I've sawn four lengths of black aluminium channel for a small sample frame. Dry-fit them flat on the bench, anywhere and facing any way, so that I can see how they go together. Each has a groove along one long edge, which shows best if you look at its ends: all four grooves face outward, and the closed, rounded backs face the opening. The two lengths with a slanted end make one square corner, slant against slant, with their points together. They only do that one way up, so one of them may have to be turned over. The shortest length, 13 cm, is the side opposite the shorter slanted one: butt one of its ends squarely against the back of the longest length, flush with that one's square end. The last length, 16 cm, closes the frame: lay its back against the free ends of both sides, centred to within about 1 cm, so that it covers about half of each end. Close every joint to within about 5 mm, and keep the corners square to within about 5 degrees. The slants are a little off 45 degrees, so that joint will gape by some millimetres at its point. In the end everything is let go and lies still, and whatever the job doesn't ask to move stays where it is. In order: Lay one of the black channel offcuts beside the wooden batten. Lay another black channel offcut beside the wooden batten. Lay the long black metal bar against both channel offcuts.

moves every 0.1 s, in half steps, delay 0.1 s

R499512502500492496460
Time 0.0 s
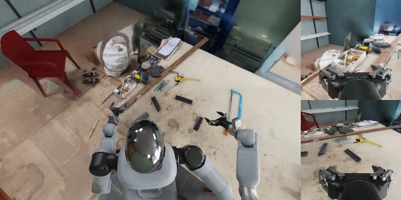C560 R606749367466557575590498543102e611716224 L436788416511527596599500488102e424780254

R497524503499486491460
R499522502499490493471
R499522502499488493490e519462510
R499528502499484491500e523458516
R502534501498484490500
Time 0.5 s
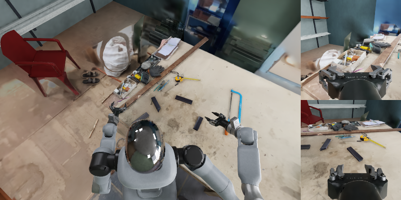C560 R605754367462559571585492553063e614712227 L436788416511527596599500488102e424780254

R500528500497486492500
R499526502497484492500
R498528504498482488500
R500530504498482488500
R499524502499486493500
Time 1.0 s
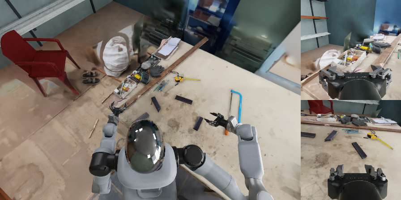C560 R605761368457564564574485565063e620708232 L436788416511527596599500488102e424780254

R499524502499486493500
R499528502498482488500
R499530502498480488500
R499520502499488493500
R501522503499488493500
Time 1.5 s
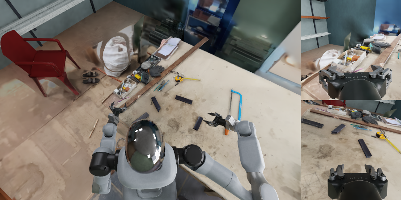C560 R604767368454568556562480576063e624706238 L436788416511527596599500488102e424780254

R499528502500482489500
R499530502498480488500
R497530501497478486500
R498530504497476486500
R497528503498480488500
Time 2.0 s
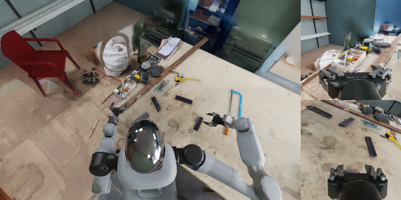C560 R604774369452574548545474585063e628704245 L436788416511527596599500488102e424780254

R501528503498480488500e513504530
R499530502499476487500
R499520506500480489500
R498522504499478487500
R499528502498474484500
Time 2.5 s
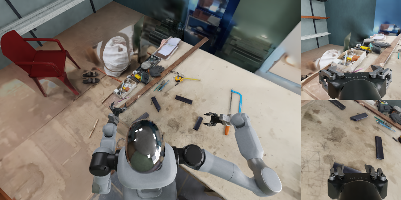C560 R603780369452580537524471593063e632704254 L436788416511527596599500488102e424780254

R497522501498482488500
R499522502498480488500
R499526502498472484500
R499518502498482488500
R497518501499482491500
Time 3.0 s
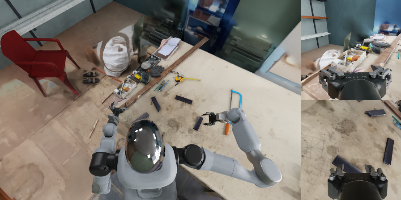C560 R603786370456586527500470595063e635702263 L436788416511527596599500488102e424780254

R498522499499476487500
R497516501498482488500
R499516502498482488500
R500518500499476487500
R497516501498480488500
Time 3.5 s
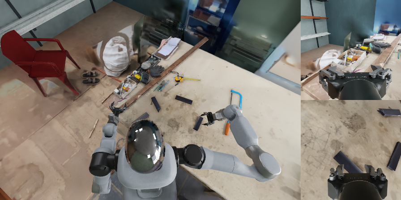C560 R603791370462590519480472594063e637701269 L436788416511527596599500488102e424780254

R498514499498480488500
R498514499498478488500
R497514501498480488500
R498510499499488493500
R496508498499484493500
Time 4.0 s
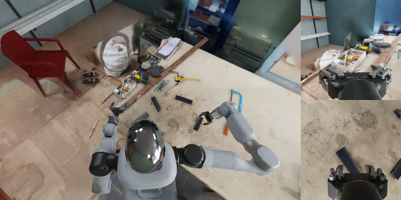C560 R603794371469594512461475589063e638701276 L436788416511527596599500488102e424780254

R501510498499478487500
R497508501498480488500
R496508500499476487500
R499510502499470482500
R494508499498470484500
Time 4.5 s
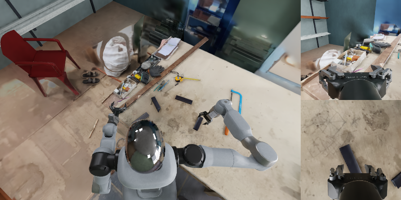C560 R603797371478597506442482579063e638700281 L436788416511527596599500488102e424780254

R496508500498470484500
R496506498498480488500
R494508499498480488500
R499510497497474486500
R494508498498480490500
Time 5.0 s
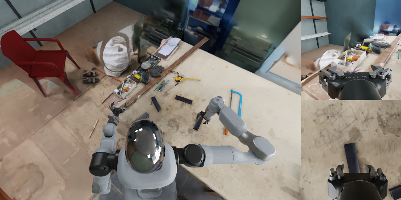C560 R603798371491600502424492564063e638700288 L436788416511527596599500488102e424780254

R498508499498480488500
R501510498500474485500
R494506498499482491500
R495504496499494497500
hold
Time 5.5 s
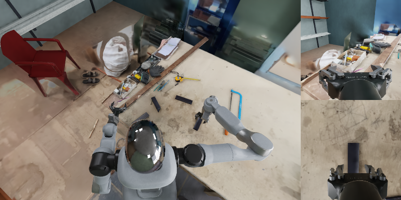C560 R603800371500600501414500551063e638699293 L436788416511527596599500488102e424780254

hold
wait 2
R498508499
R498514499
R499516497
R501514498
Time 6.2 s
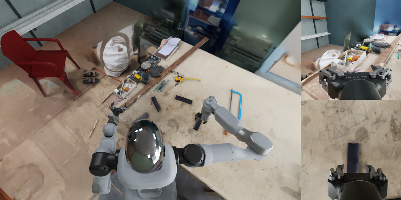C560 R603802370500600500413500550063e638699293 L436788416511527596599500488102e424780254

R503514499
R503512499
R503510499
R502510501498502499500
R502510501
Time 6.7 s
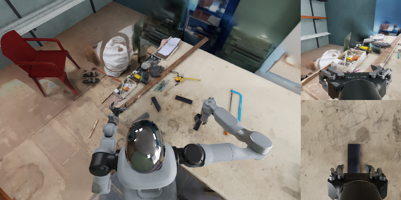C560 R603805370501600500413500550063e638700294 L436788416511527596599500488102e424780254

R500510500
R501510498
R503510499
R503510499
R502510501
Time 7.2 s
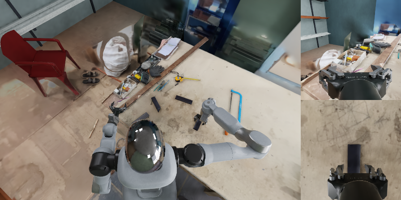C560 R603807370501600500414501550063e638700295 L436788416511527596599500488102e424780254

R502510501
R502510501
R503506499499502502460
R502502501499502502460
R502500501500500500460e499490502
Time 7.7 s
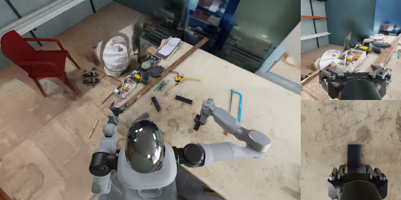C560 R603809370500600499414501551045e638700296 L436788416511527596599500488102e424780254

R500500500500500500462
R500500500500500500462
R500500500500500500462
hold
hold
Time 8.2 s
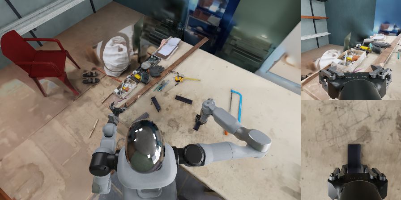C560 R603809370500600499414501551039e638699296 L436788416511527596599500488102e424780254

hold
hold
R500484500
R499468502
R487450529502498501490
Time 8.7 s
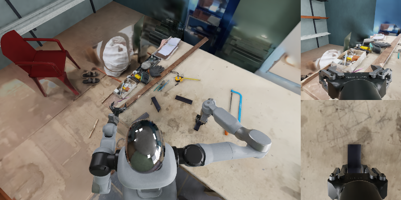C560 R603808369501600498414501551039e638699297 L436788416511527596599500488102e424780254

R476440551502494501490
R480456552504494500490
R487476540
R488486528500498500490
R489484530
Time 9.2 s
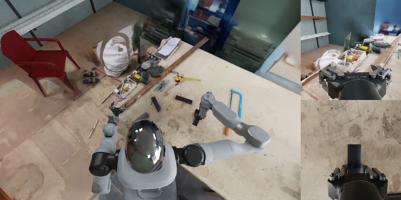C560 R599799377500600499412501548039e637697302 L436788416511527596599500488102e424780254

R489484530503496499490
R489484530
R491484527
R490494528500498500490
R489502530e490482535
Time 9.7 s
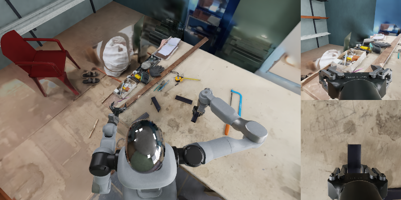C560 R596796383500600499411501546039e635696308 L436788416511527596599500488102e424780254

R488508528500496500490e488482534
R493506527
R491506527503496499490
R491508527
R491508522
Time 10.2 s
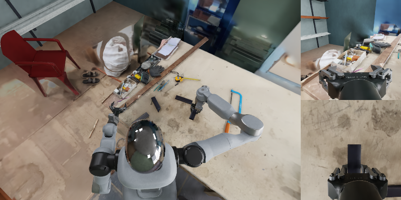C560 R593798390500600500410500544039e633693316 L436788416511527596599500488102e424780254

R495504517
R494504515500498500490
R493506517
R493506517
R494506515
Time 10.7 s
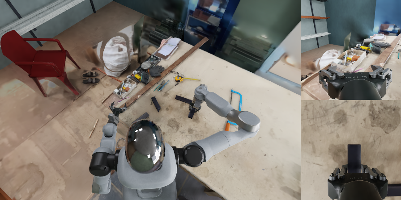C560 R591800394500600499410501543039e631693321 L436788416511527596599500488102e424780254

R495504513500498500490
R495504513e491488516
R495504511e492488514
R497500512
R497500512
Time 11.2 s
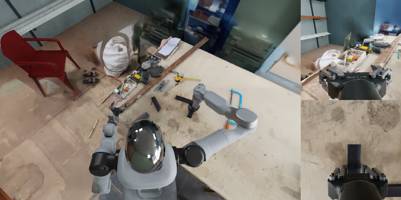C560 R590802396500600499409501542039e629692325 L436788416511527596599500488102e424780254

R496502514502498501490
R495504511
R496502509
R495502511
R497502512
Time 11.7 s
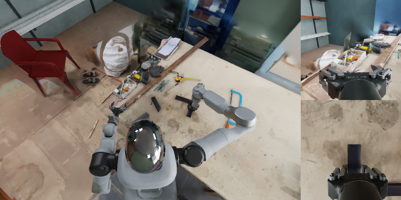C560 R589803398500600499409501541039e628692327 L436788416511527596599500488102e424780254

R497502512
R495502511
R496502509500498500490
R498500506
R498498504
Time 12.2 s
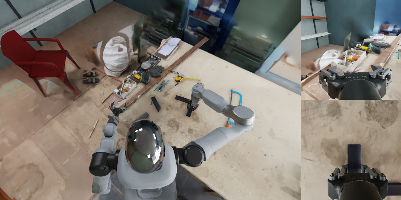C560 R588804400500600499409501541039e627692329 L436788416511527596599500488102e424780254

R498498504
R498498504
R498498504
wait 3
R500504500
R500508500
R502510501
R502510501
R503510499
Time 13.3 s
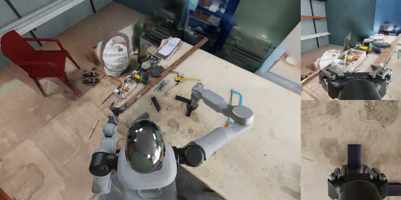C560 R588805400500600499408500540039e626692329 L436788416511527596599500488102e424780254

R503512499
R503510499
R502508501
R503508503
R504510502
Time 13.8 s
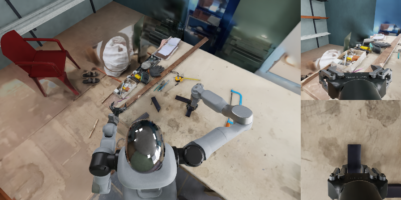C560 R588807401500600499408500540039e626693330 L436788416511527596599500488102e424780254

R504510502
R504510502e494492508
R502510501e494490508
R504502502
hold
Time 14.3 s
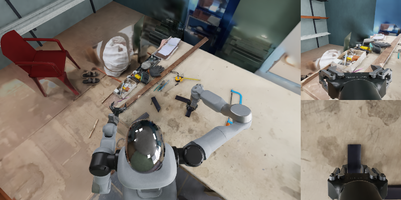C560 R588809401500600499408500540039e625692332 L436788416511527596599500488102e424780254

hold
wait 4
R500500500500500500523
R500500500500500500523
R500500500500500500520
R500500500500500500507
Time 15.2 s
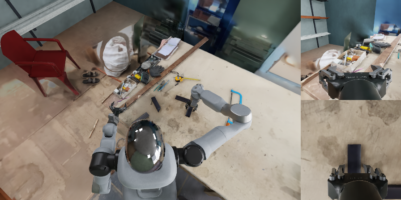C560 R589809401500600499409501540058e625692332 L436788416511527596599500488102e424780254

hold
hold
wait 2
R500484500
R500468500
R481450505502494501500
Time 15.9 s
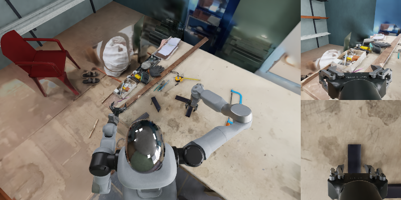C560 R589807401500600499409501541062e625691331 L436788416511527596599500488102e424780254

R461442510504488500500
R459456511506486501500
R465476507504488502500
R472486504502490501500
R473486506503492499500
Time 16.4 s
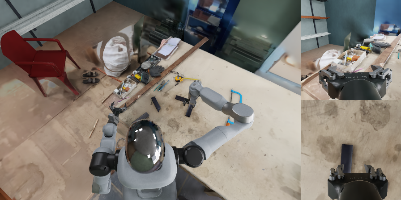C560 R582798403500600502406499533062e625688331 L436788416511527596599500488102e424780254

R473486506503492499500
R473484506503490499500
R473484506503490499500
R481490503502494501500
R481496505502494501500e492486508
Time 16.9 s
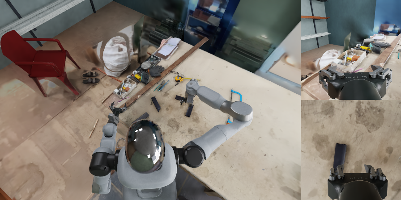C560 R576794404500600504404499527062e623686333 L436788416511527596599500488102e424780254

R475498507503490499500e488484512
R472496505503490499500
R470496505504490500500
R471496507504490500500
R468498504502490501500
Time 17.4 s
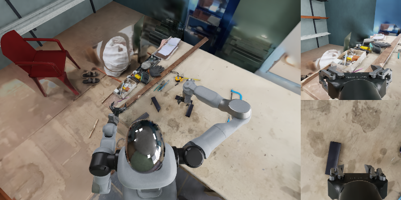C560 R569793406500600507402498520062e621684336 L436788416511527596599500488102e424780254

R470500505502490501500
R480500502502492501500
R478500501503492499500e488488512
R473502502503492499500e484486517
R470500505503490499500
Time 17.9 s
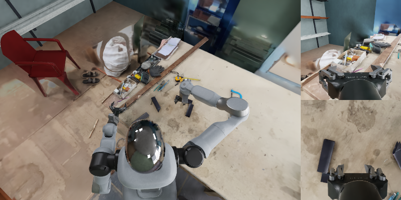C560 R563793408499600509401498514062e618683339 L436788416511527596599500488102e424780254

R473500506503490499500
R470500505503490499500
R468502504502490501500
R468502504502490501500
R480502502501492498500
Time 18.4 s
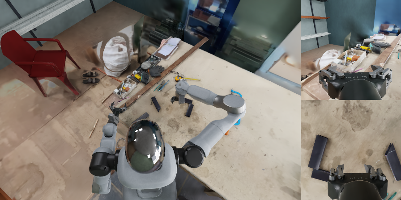C560 R556793409498599512400498506062e615682343 L436788416511527596599500488102e424780254

R478502501503492499500
R474502504502490501500e483486515
R469502502502490501500e480484517
R475500507503490497500
R472500505503490499500
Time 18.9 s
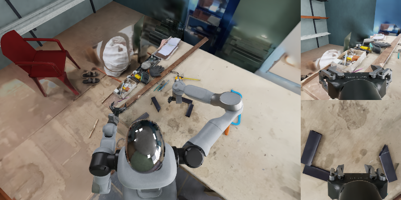C560 R550793411497599514400498498062e611680346 L436788416511527596599500488102e424780254

R470502505502490501500
R470502505502490501500
R480502502503494499500
R479502504503494499500e482486512
R475504502502490501500e479484515
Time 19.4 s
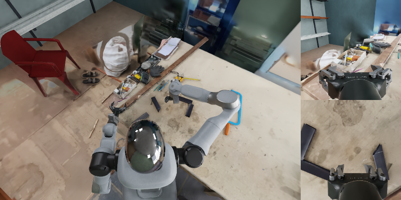C560 R543793412496599516400498491062e608679349 L436788416511527596599500488102e424780254

R473500506503490499500
R475500507503492499500
R471500507503490499500
R471502507503490499500
R470504505503490499500
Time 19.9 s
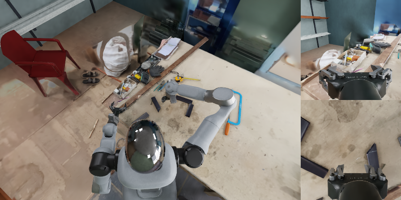C560 R536793414495598518401498483062e603677353 L436788416511527596599500488102e424780254

R480504502502494501500e481486509
R480506502502494501500e478486510
R480508507503492499500
R475510507503490499500
R474512504503492499500
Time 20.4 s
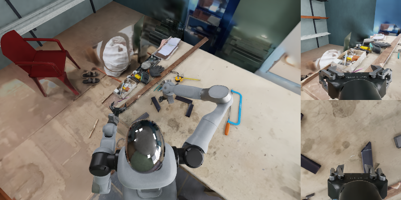C560 R530794416494598520403499476062e598675356 L436788416511527596599500488102e424780254

R472512504502492501500
R472512504502492501500e474492515
R477512503503492499500e472488514
R484506506503494499500
R487506505503494499500
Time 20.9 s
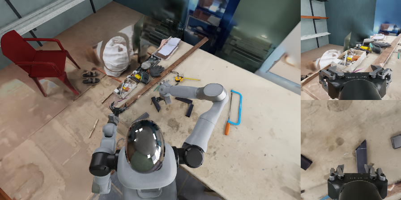C560 R523797417492597522405499470062e592675359 L436788416511527596599500488102e424780254

R487510505
R483512499500496500500
R484510502500496500500e479492508
R486508503500496500500e480488507
R492506503503496499500
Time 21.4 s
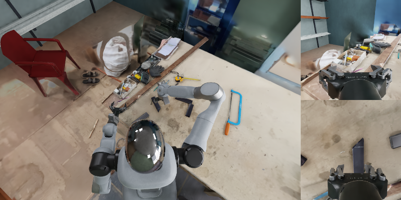C560 R520799418491597522406499466062e589675361 L436788416511527596599500488102e424780254

R494504504
R492506499500496500500
R490508498
R491508501500496500500e482490506
R489506500e481488505
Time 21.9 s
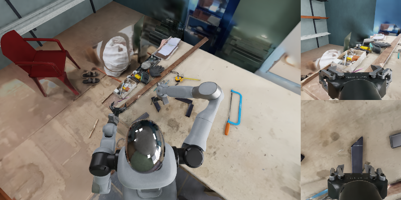C560 R518800418491597523407500464062e587675362 L436788416511527596599500488102e424780254

R495504502501496498500
R492504503
R493506501503498499500
R492508499500496500500
R491508496
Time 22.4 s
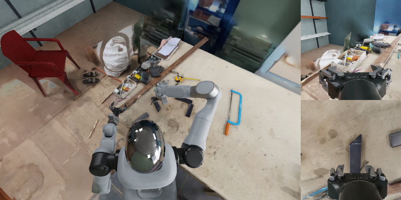C560 R516801419490597524408500462062e583674363 L436788416511527596599500488102e424780254

R494506499e483492504
R494504499e486490503
hold
hold
hold
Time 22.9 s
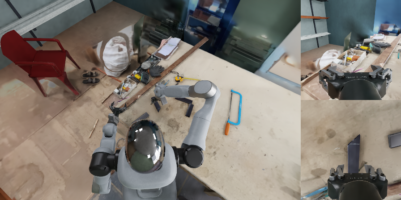C560 R514802419490597523408500461062e581673364 L436788416511527596599500488102e424780254

hold
R501506498
R501512498503500499500
R501516498
R501516494
R502514496
R501512498
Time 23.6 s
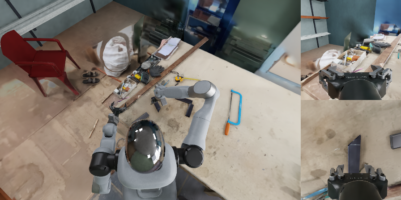C560 R515804419491597524408501461062e581674364 L436788416511527596599500488102e424780254

R501514498
R501514498
R501512498
R501512498e492500503
R501512498
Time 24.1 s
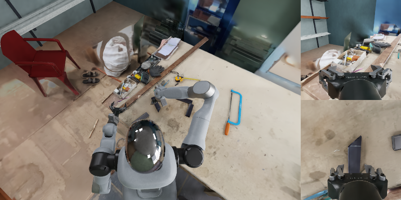C560 R515806419491597524408501461062e580676365 L436788416511527596599500488102e424780254

R503512499
R500510500
R501512498
R499508497
R501506498500500500460
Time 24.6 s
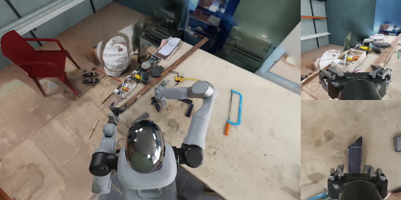C560 R515808419491597524408501461062e579676365 L436788416511527596599500488102e424780254

R500504500500500500460
R501504498500500500460
R501502498500500500463
R501502498500500500463
R501502498498500499463
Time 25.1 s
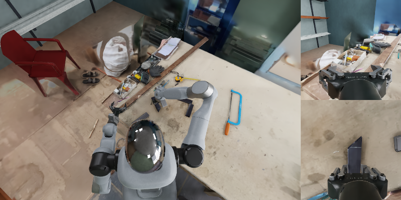C560 R515809419490596525408501461038e579676365 L436788416511527596599500488102e424780254

hold
hold
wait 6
R501484498
R503468497
R520448500502512501490
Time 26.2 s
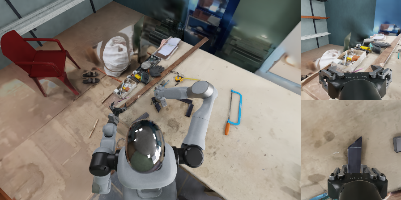C560 R515808418491597523408501461038e580675365 L436788416511527596599500488102e424780254

R534436501504524502490
R546436500504532502490
R554440497502536501490
R544460499502528501490
R530478502502520501490
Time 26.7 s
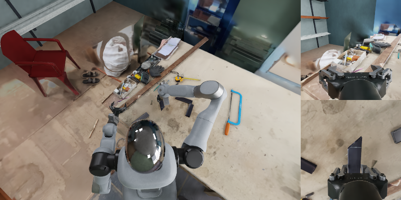C560 R526795417497597525401501485038e587668359 L436788416511527596599500488102e424780254

R527490498502516501490
R528488501502516501490
R520490500500512500490
R519494502503512499490
R523500501502516501490
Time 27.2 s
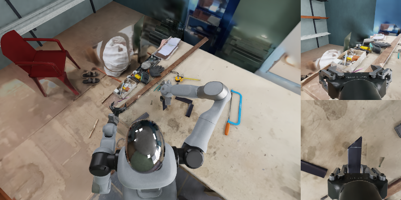C560 R533793416501597525400501500038e591666356 L436788416511527596599500488102e424780254

R527504498502518501490
R526504500502518501490
R519506497500512500490
R520508500500512500490
R520510500502514501490
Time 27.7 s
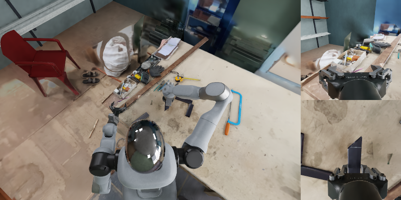C560 R539795415505597525401501514038e593667355 L436788416511527596599500488102e424780254

R522510500502514501490
R518510499500510500490
R517510501500510500490
R516508503502510501490
R514506502502510501490
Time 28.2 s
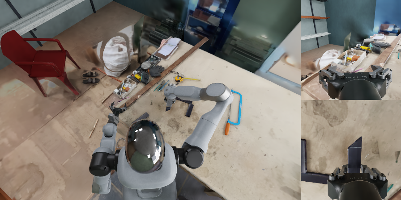C560 R544799415507597525403501524038e595669355 L436788416511527596599500488102e424780254

R508502501
R506502501500504500490
R508502501500506500490
R512504503500506500490
R511502505502506501490
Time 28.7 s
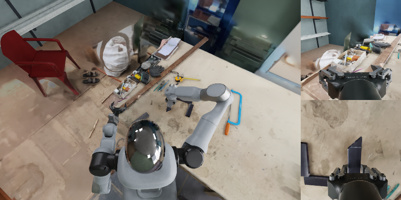C560 R546800414509597524404501529038e596671355 L436788416511527596599500488102e424780254

R509502504502506501490
R507502503502506501490
R507502503
R508502501500506500490
R508502501500506500490
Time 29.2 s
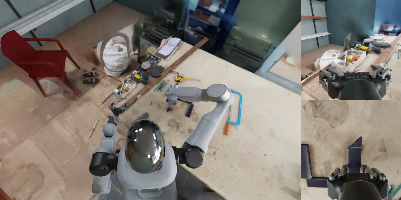C560 R548802414510597524406501534038e597671355 L436788416511527596599500488102e424780254

R507502505502506501490
R508502506502506501490
R509502504
R509502504502506501490
R507500505
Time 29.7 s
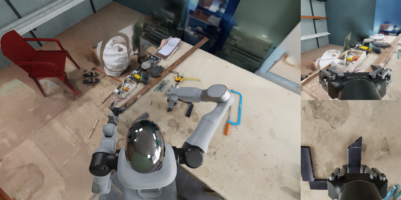C560 R550803414511597523407501538038e597672355 L436788416511527596599500488102e424780254

R503498503
R500496504
R500496504
R500496504
R500496504
R498496504
R498496504
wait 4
R500504500
R500510500
R502512501
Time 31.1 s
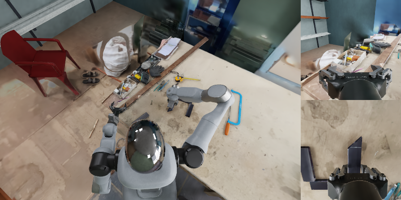C560 R551803414510596524408500539038e598673355 L436788416511527596599500488102e424780254

R502514501
R502514501
R503514499
R503510499
R502508501
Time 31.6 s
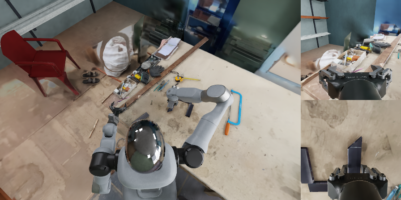C560 R551806415510597524408500539038e597674356 L436788416511527596599500488102e424780254

R502510501
R504512502
R504512502
R502512501
R502512501
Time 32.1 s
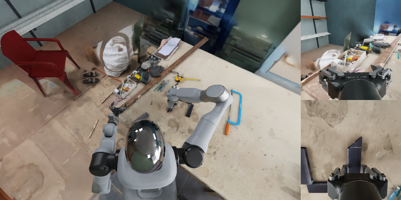C560 R551807415510596524408500540038e597675356 L436788416511527596599500488102e424780254

R503508499
R503504499
R501504498
R501504498
R501504498
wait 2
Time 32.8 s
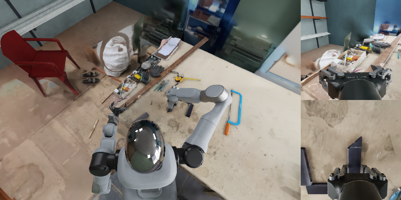C560 R551809415510597524408500539038e596676357 L436788416511527596599500488102e424780254

hold
R501500498499500497525
R501500498499500497525
R500502500500500500522
R500500500500500500506
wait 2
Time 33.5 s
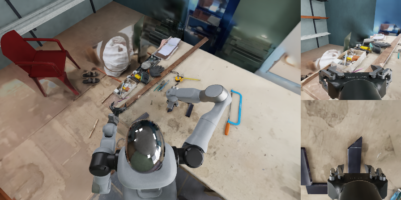C560 R551809415511596524408501539061e596675357 L436788416511527596599500488102e424780254

hold
R500482500
R500464500
R478446491497504503500
R458438482493508506500
R456454486495504507500
R468476489498502506500
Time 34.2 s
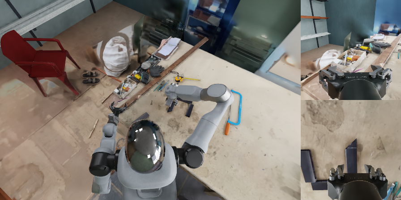C560 R547799413510597520410501543061e596671355 L436788416511527596599500488102e424780254

R473488486497502503500
R472488488497504503500
R472486490497504503500
R474486489497502503500
R473486491497502503500
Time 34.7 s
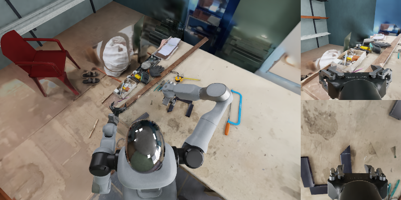C560 R540795409508598516411500546061e595670356 L436788416511527596599500488102e424780254

R480488491
R479492493498504504500
R474496489497506503500
R471498486497504503500
R471500486497502503500
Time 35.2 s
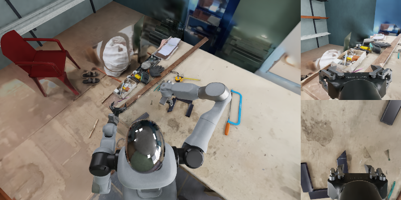C560 R535793407506599513413499550061e593669356 L436788416511527596599500488102e424780254

R473502486494504504500
R471502486494504504500
R472500488497504503500
R477500488497504503500
R477500488497504503500
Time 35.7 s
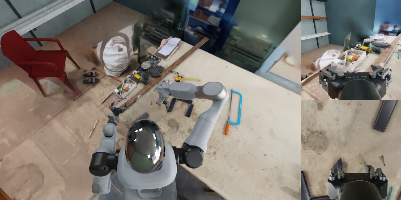C560 R528793403504600509415498553061e590670358 L436788416511527596599500488102e424780254

R474500489497504503500
R471500487497504503500
R473502486497504503500
R473502486494504504500
R471500486494504504500
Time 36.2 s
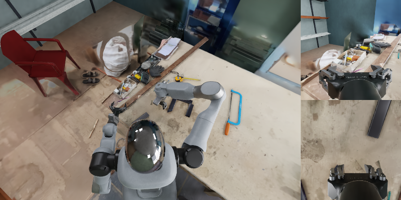C560 R521793400501600505418498557061e588671360 L436788416511527596599500488102e424780254

R472500488497504503500
R477500488497504503500
R477502488497504503500e497514507
R474502489497504503500
R471502486496504505500
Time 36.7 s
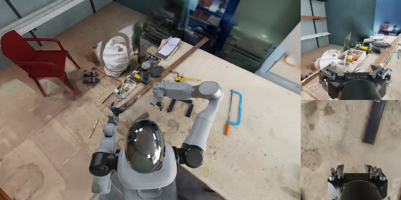C560 R515793397499600502420498560061e586673361 L436788416511527596599500488102e424780254

R471500486494504504500
R471500487495504502500
R472500488497504503500
R473500486497504503500
R477500488497504503500
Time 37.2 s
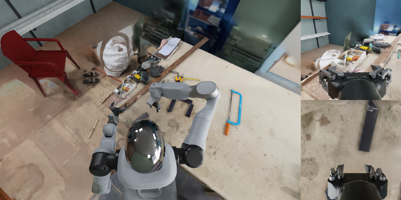C560 R508793394496600498423498563061e583675363 L436788416511527596599500488102e424780254

R474500489497504503500
R472502488496504505500
R471502486496504505500
R473502486497504503500
R471500487497504503500
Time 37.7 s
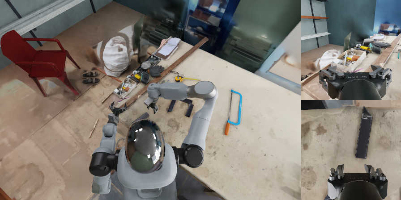C560 R502793390493600495425498567061e581677365 L436788416511527596599500488102e424780254

R471500487496504505500
R471500487496504505500
R476502490497504503500
R476504490497504503500
R474508489497504503500
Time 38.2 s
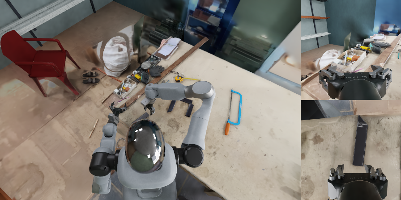C560 R496793387490599491428499569061e578679366 L436788416511527596599500488102e424780254

R473510486496504505500
R473510486494504504500e494526508
R473510486495504502500
R472510488497504503500
R474508489497504503500
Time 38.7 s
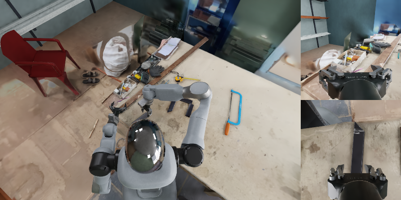C560 R489796384487598488431500572061e576683368 L436788416511527596599500488102e424780254

R478508491497504503500
R480508491
R484510491497502503500
R484508491
R485508494499502502500
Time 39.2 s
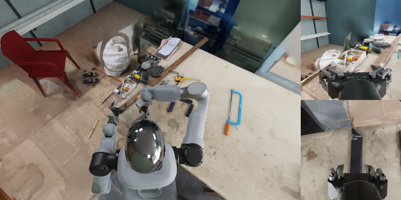C560 R485798382485598486433500574061e574686369 L436788416511527596599500488102e424780254

R485506494499502502500
R488506493497502503500
R487506495
R488506497
R489504495499502502500
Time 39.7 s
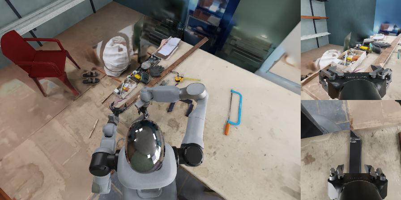C560 R482799381483597485434500575061e573688370 L436788416511527596599500488102e424780254

R491504496
R492504494
R490506493497502501500
R490506493
R491504496
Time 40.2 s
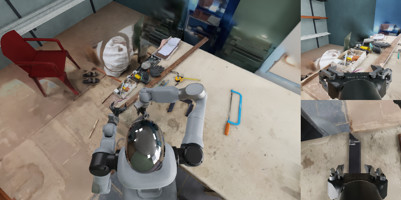C560 R480800380482597484435501576061e572689370 L436788416511527596599500488102e424780254

R489504495499502502500
R489504495
R491506496
R493502497499500502500
R496500498
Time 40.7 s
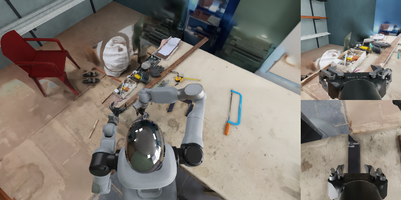C560 R478801379481597483436501577061e571691370 L436788416511527596599500488102e424780254

hold
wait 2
R500506500
R500512500
R500514500
R502514501
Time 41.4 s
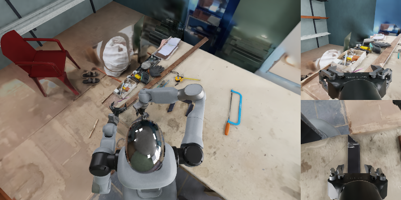C560 R477803378480597483436501577061e571692370 L436788416511527596599500488102e424780254

R500512500
R500512500
R500512500
R502512501
R502512501e491494501
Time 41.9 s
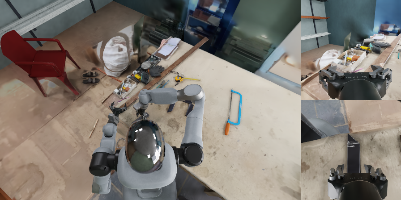C560 R477805379480597483436501577061e570693371 L436788416511527596599500488102e424780254

R500510500e490494502
R502508501
R501508503
R502512501
R502512501
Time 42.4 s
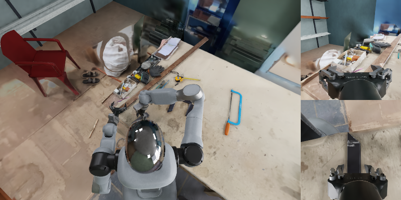C560 R477808379480597483436501577061e569693371 L436788416511527596599500488102e424780254

R500508500498500499460
R500502500500500500460
R501500498500500500460
R501500498500500500460
R501500498500500500460
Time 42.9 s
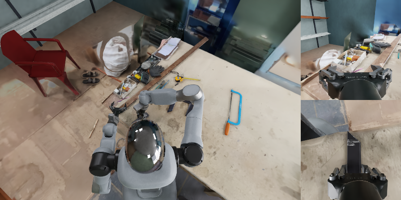C560 R477809379480597483436501577042e569694371 L436788416511527596599500488102e424780254

R501500498500500500460
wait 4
R502484501
R504466502
R525446506500510500490
R549436508500518500490
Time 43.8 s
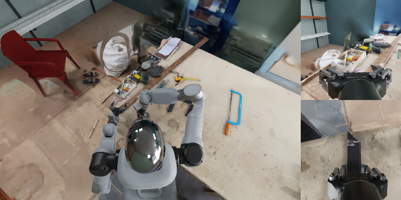C560 R479805378480597483438501578042e571692370 L436788416511527596599500488102e424780254

R545454506500516500490
R529474504502510501490
R523484501500508500490
R523484501500510500490e518470488
R525484502500510500490e518466488
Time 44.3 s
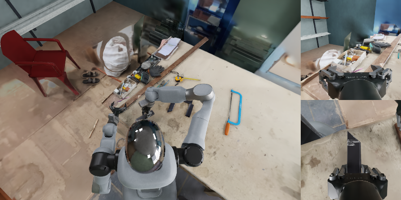C560 R488796380478597485448501585042e582686366 L436788416511527596599500488102e424780254

R528486505501508498490
R526486505500510500490
R516490503
R518494503500506500490e508476491
R523498503500508500490e512472488
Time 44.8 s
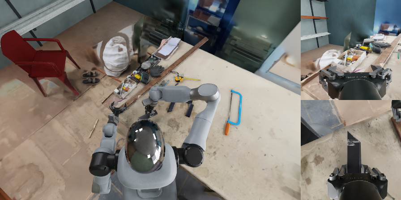C560 R494793380477596487454502589042e587682363 L436788416511527596599500488102e424780254

R530498506503510499490
R532498503500510500490
R530496502500510500490
R529496504500510500490e515474485
R527496503500510500490e511470485
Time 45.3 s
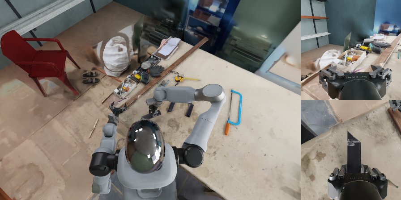C560 R501793381476597489463501593042e592678360 L436788416511527596599500488102e424780254

R530498506501510498490
R529500504500510500490
R529500504500510500490
R529498504500510500490e511474483
R529498504500510500490e507468483
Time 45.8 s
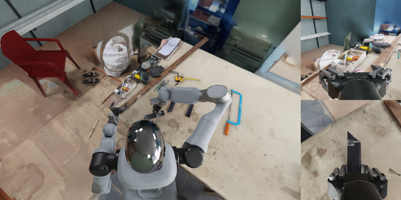C560 R508793382476597491472502596042e597675356 L436788416511527596599500488102e424780254

R533498505502510501490
R529498504500510500490
R528498501500510500490e511480485
R527498503500510500490e507476483
R531500504500510500490
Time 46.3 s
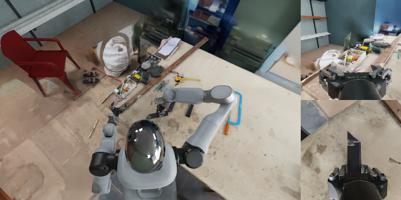C560 R516793383475597494481501598042e600670352 L436788416511527596599500488102e424780254

R528498505500512500490
R529498504500512500490e510480482
R529498504502510501490e504476484
R531498504501508498490
R527498503500510500490
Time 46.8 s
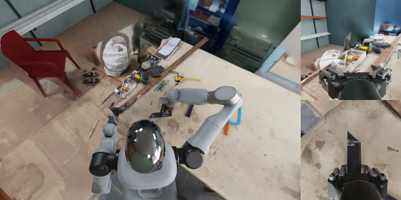C560 R523793384474597497490501600042e603666348 L436788416511527596599500488102e424780254

R528498505500512500490
R529500504500512500490e506482485
R529498504500510500490e502476486
R531498504500508500490
R528498505500510500490
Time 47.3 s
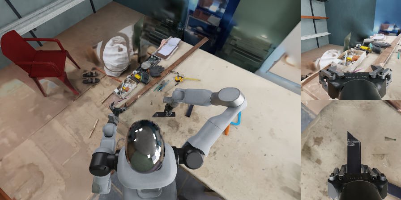C560 R531793385474597499500501600042e606664344 L436788416511527596599500488102e424780254

R529498504500512500490
R529498504502510501490e502480486
R528500505502510501490e497478488
R531500504501510498490
R529500504500510500490
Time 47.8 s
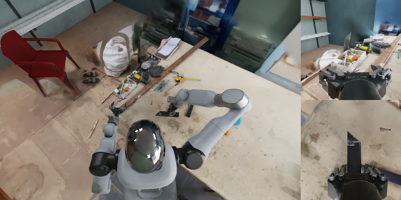C560 R538793386474597502509501600042e609661339 L436788416511527596599500488102e424780254

R529500504500512500490
R528500505500512500490e501486487
R526500505500510500490e498482490
R530504506500508500490
R527508507500510500490
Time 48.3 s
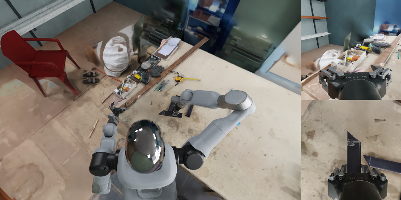C560 R545794386475597504519501598042e611660336 L436788416511527596599500488102e424780254

R527510507500510500490
R526512505502510501490e500494496
R528512505502510501490e497492497
R527510503501508498490
R524510506500508500490
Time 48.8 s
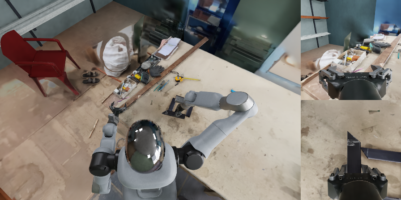C560 R552797387475597506527501596042e612660334 L436788416511527596599500488102e424780254

R519508506500508500490
R517508505500508500490
R516508503500506500490e495496502
R518510503500506500490e494494504
R517508507
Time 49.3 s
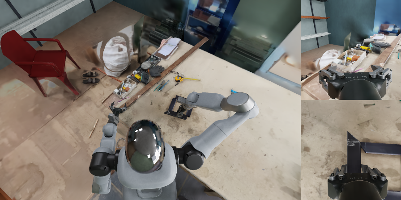C560 R556799387475597507533501594042e613661333 L436788416511527596599500488102e424780254

R512506507500504500490
R511506505
R512506503500504500490
R510506502
R510506502500504500490
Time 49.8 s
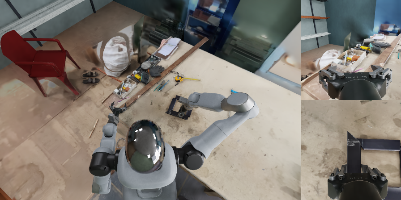C560 R559801388475597508536501593042e614661333 L436788416511527596599500488102e424780254

R509506504
R509506504500504500490e494494504
R510506502e494494504
R512504503501504498490
R510502507
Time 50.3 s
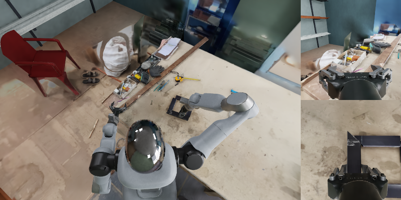C560 R561802388476597508539502592042e613661334 L436788416511527596599500488102e424780254

R508502506502504501490
R509504504
R509504504
R505502504
R503500503
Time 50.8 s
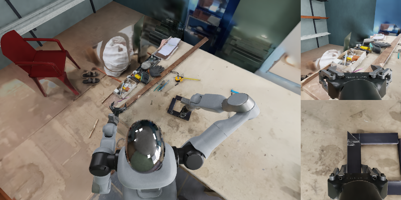C560 R563803388476597510541501591042e614662333 L436788416511527596599500488102e424780254

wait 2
R501504503
R501510503
R502512501
R501510503
R498508504
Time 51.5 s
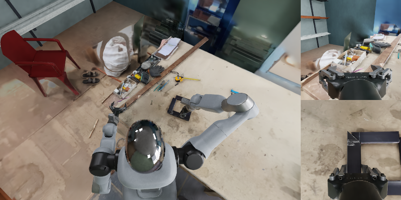C560 R563805388476597509541501591042e614663334 L436788416511527596599500488102e424780254

R498508504
R499506502
R500506504
R499508506
R501508507
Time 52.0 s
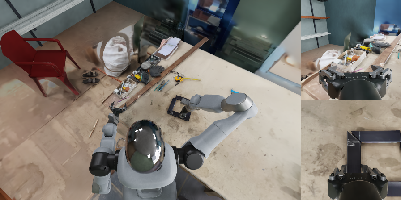C560 R563807389476597509541501591042e614664335 L436788416511527596599500488102e424780254

R499508506
R499508506
R498506504
R500504504
hold
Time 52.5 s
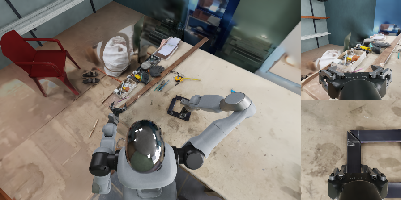C560 R564809389476597510541501591042e614665336 L436788416511527596599500488102e424780254

hold
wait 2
R500500500498502499520
R500500500498502499520
R500500500500500500518
R500500500500500500506
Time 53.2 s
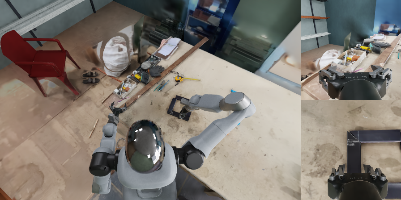C560 R564809390476597509541501591058e613665337 L436788416511527596599500488102e424780254

hold
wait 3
R500476500
R498452499
R518424494
R537410483
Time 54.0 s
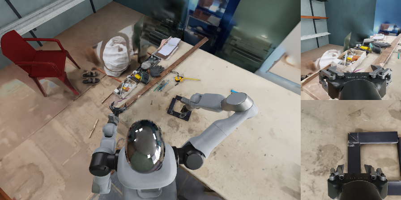C560 R564802389476597509541502591061e614661332 L436788416511527596599500488102e424780254

R556408480
R563410475
R566412474
R563410475
R538446488
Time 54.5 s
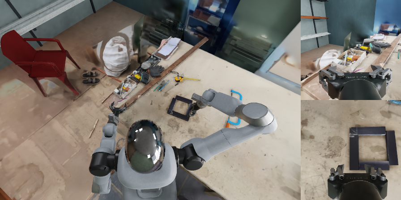C560 R579780382476597508541502591061e619651312 L436788416511527596599500488102e424780254

R513482501
hold
hold
hold
hold
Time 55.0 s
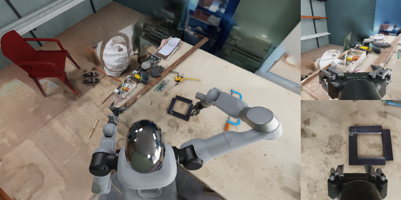C560 R582775381476597509541501591061e619648305 L436788416511527596599500488102e424780254

hold
hold
hold
hold
hold
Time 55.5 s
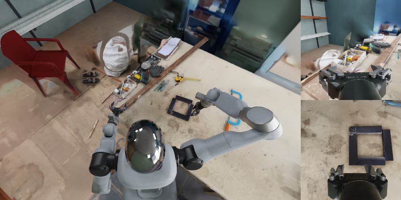C560 R582775381476597509541501591061e619648305 L436788416511527596599500488102e424780254

hold
hold
hold
hold
hold
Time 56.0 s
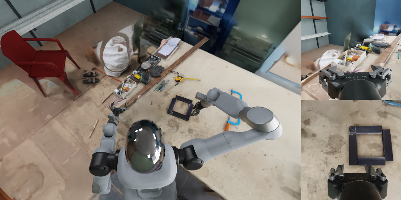C560 R582775381476597509541501591061e619648305 L436788416511527596599500488102e424780254

done
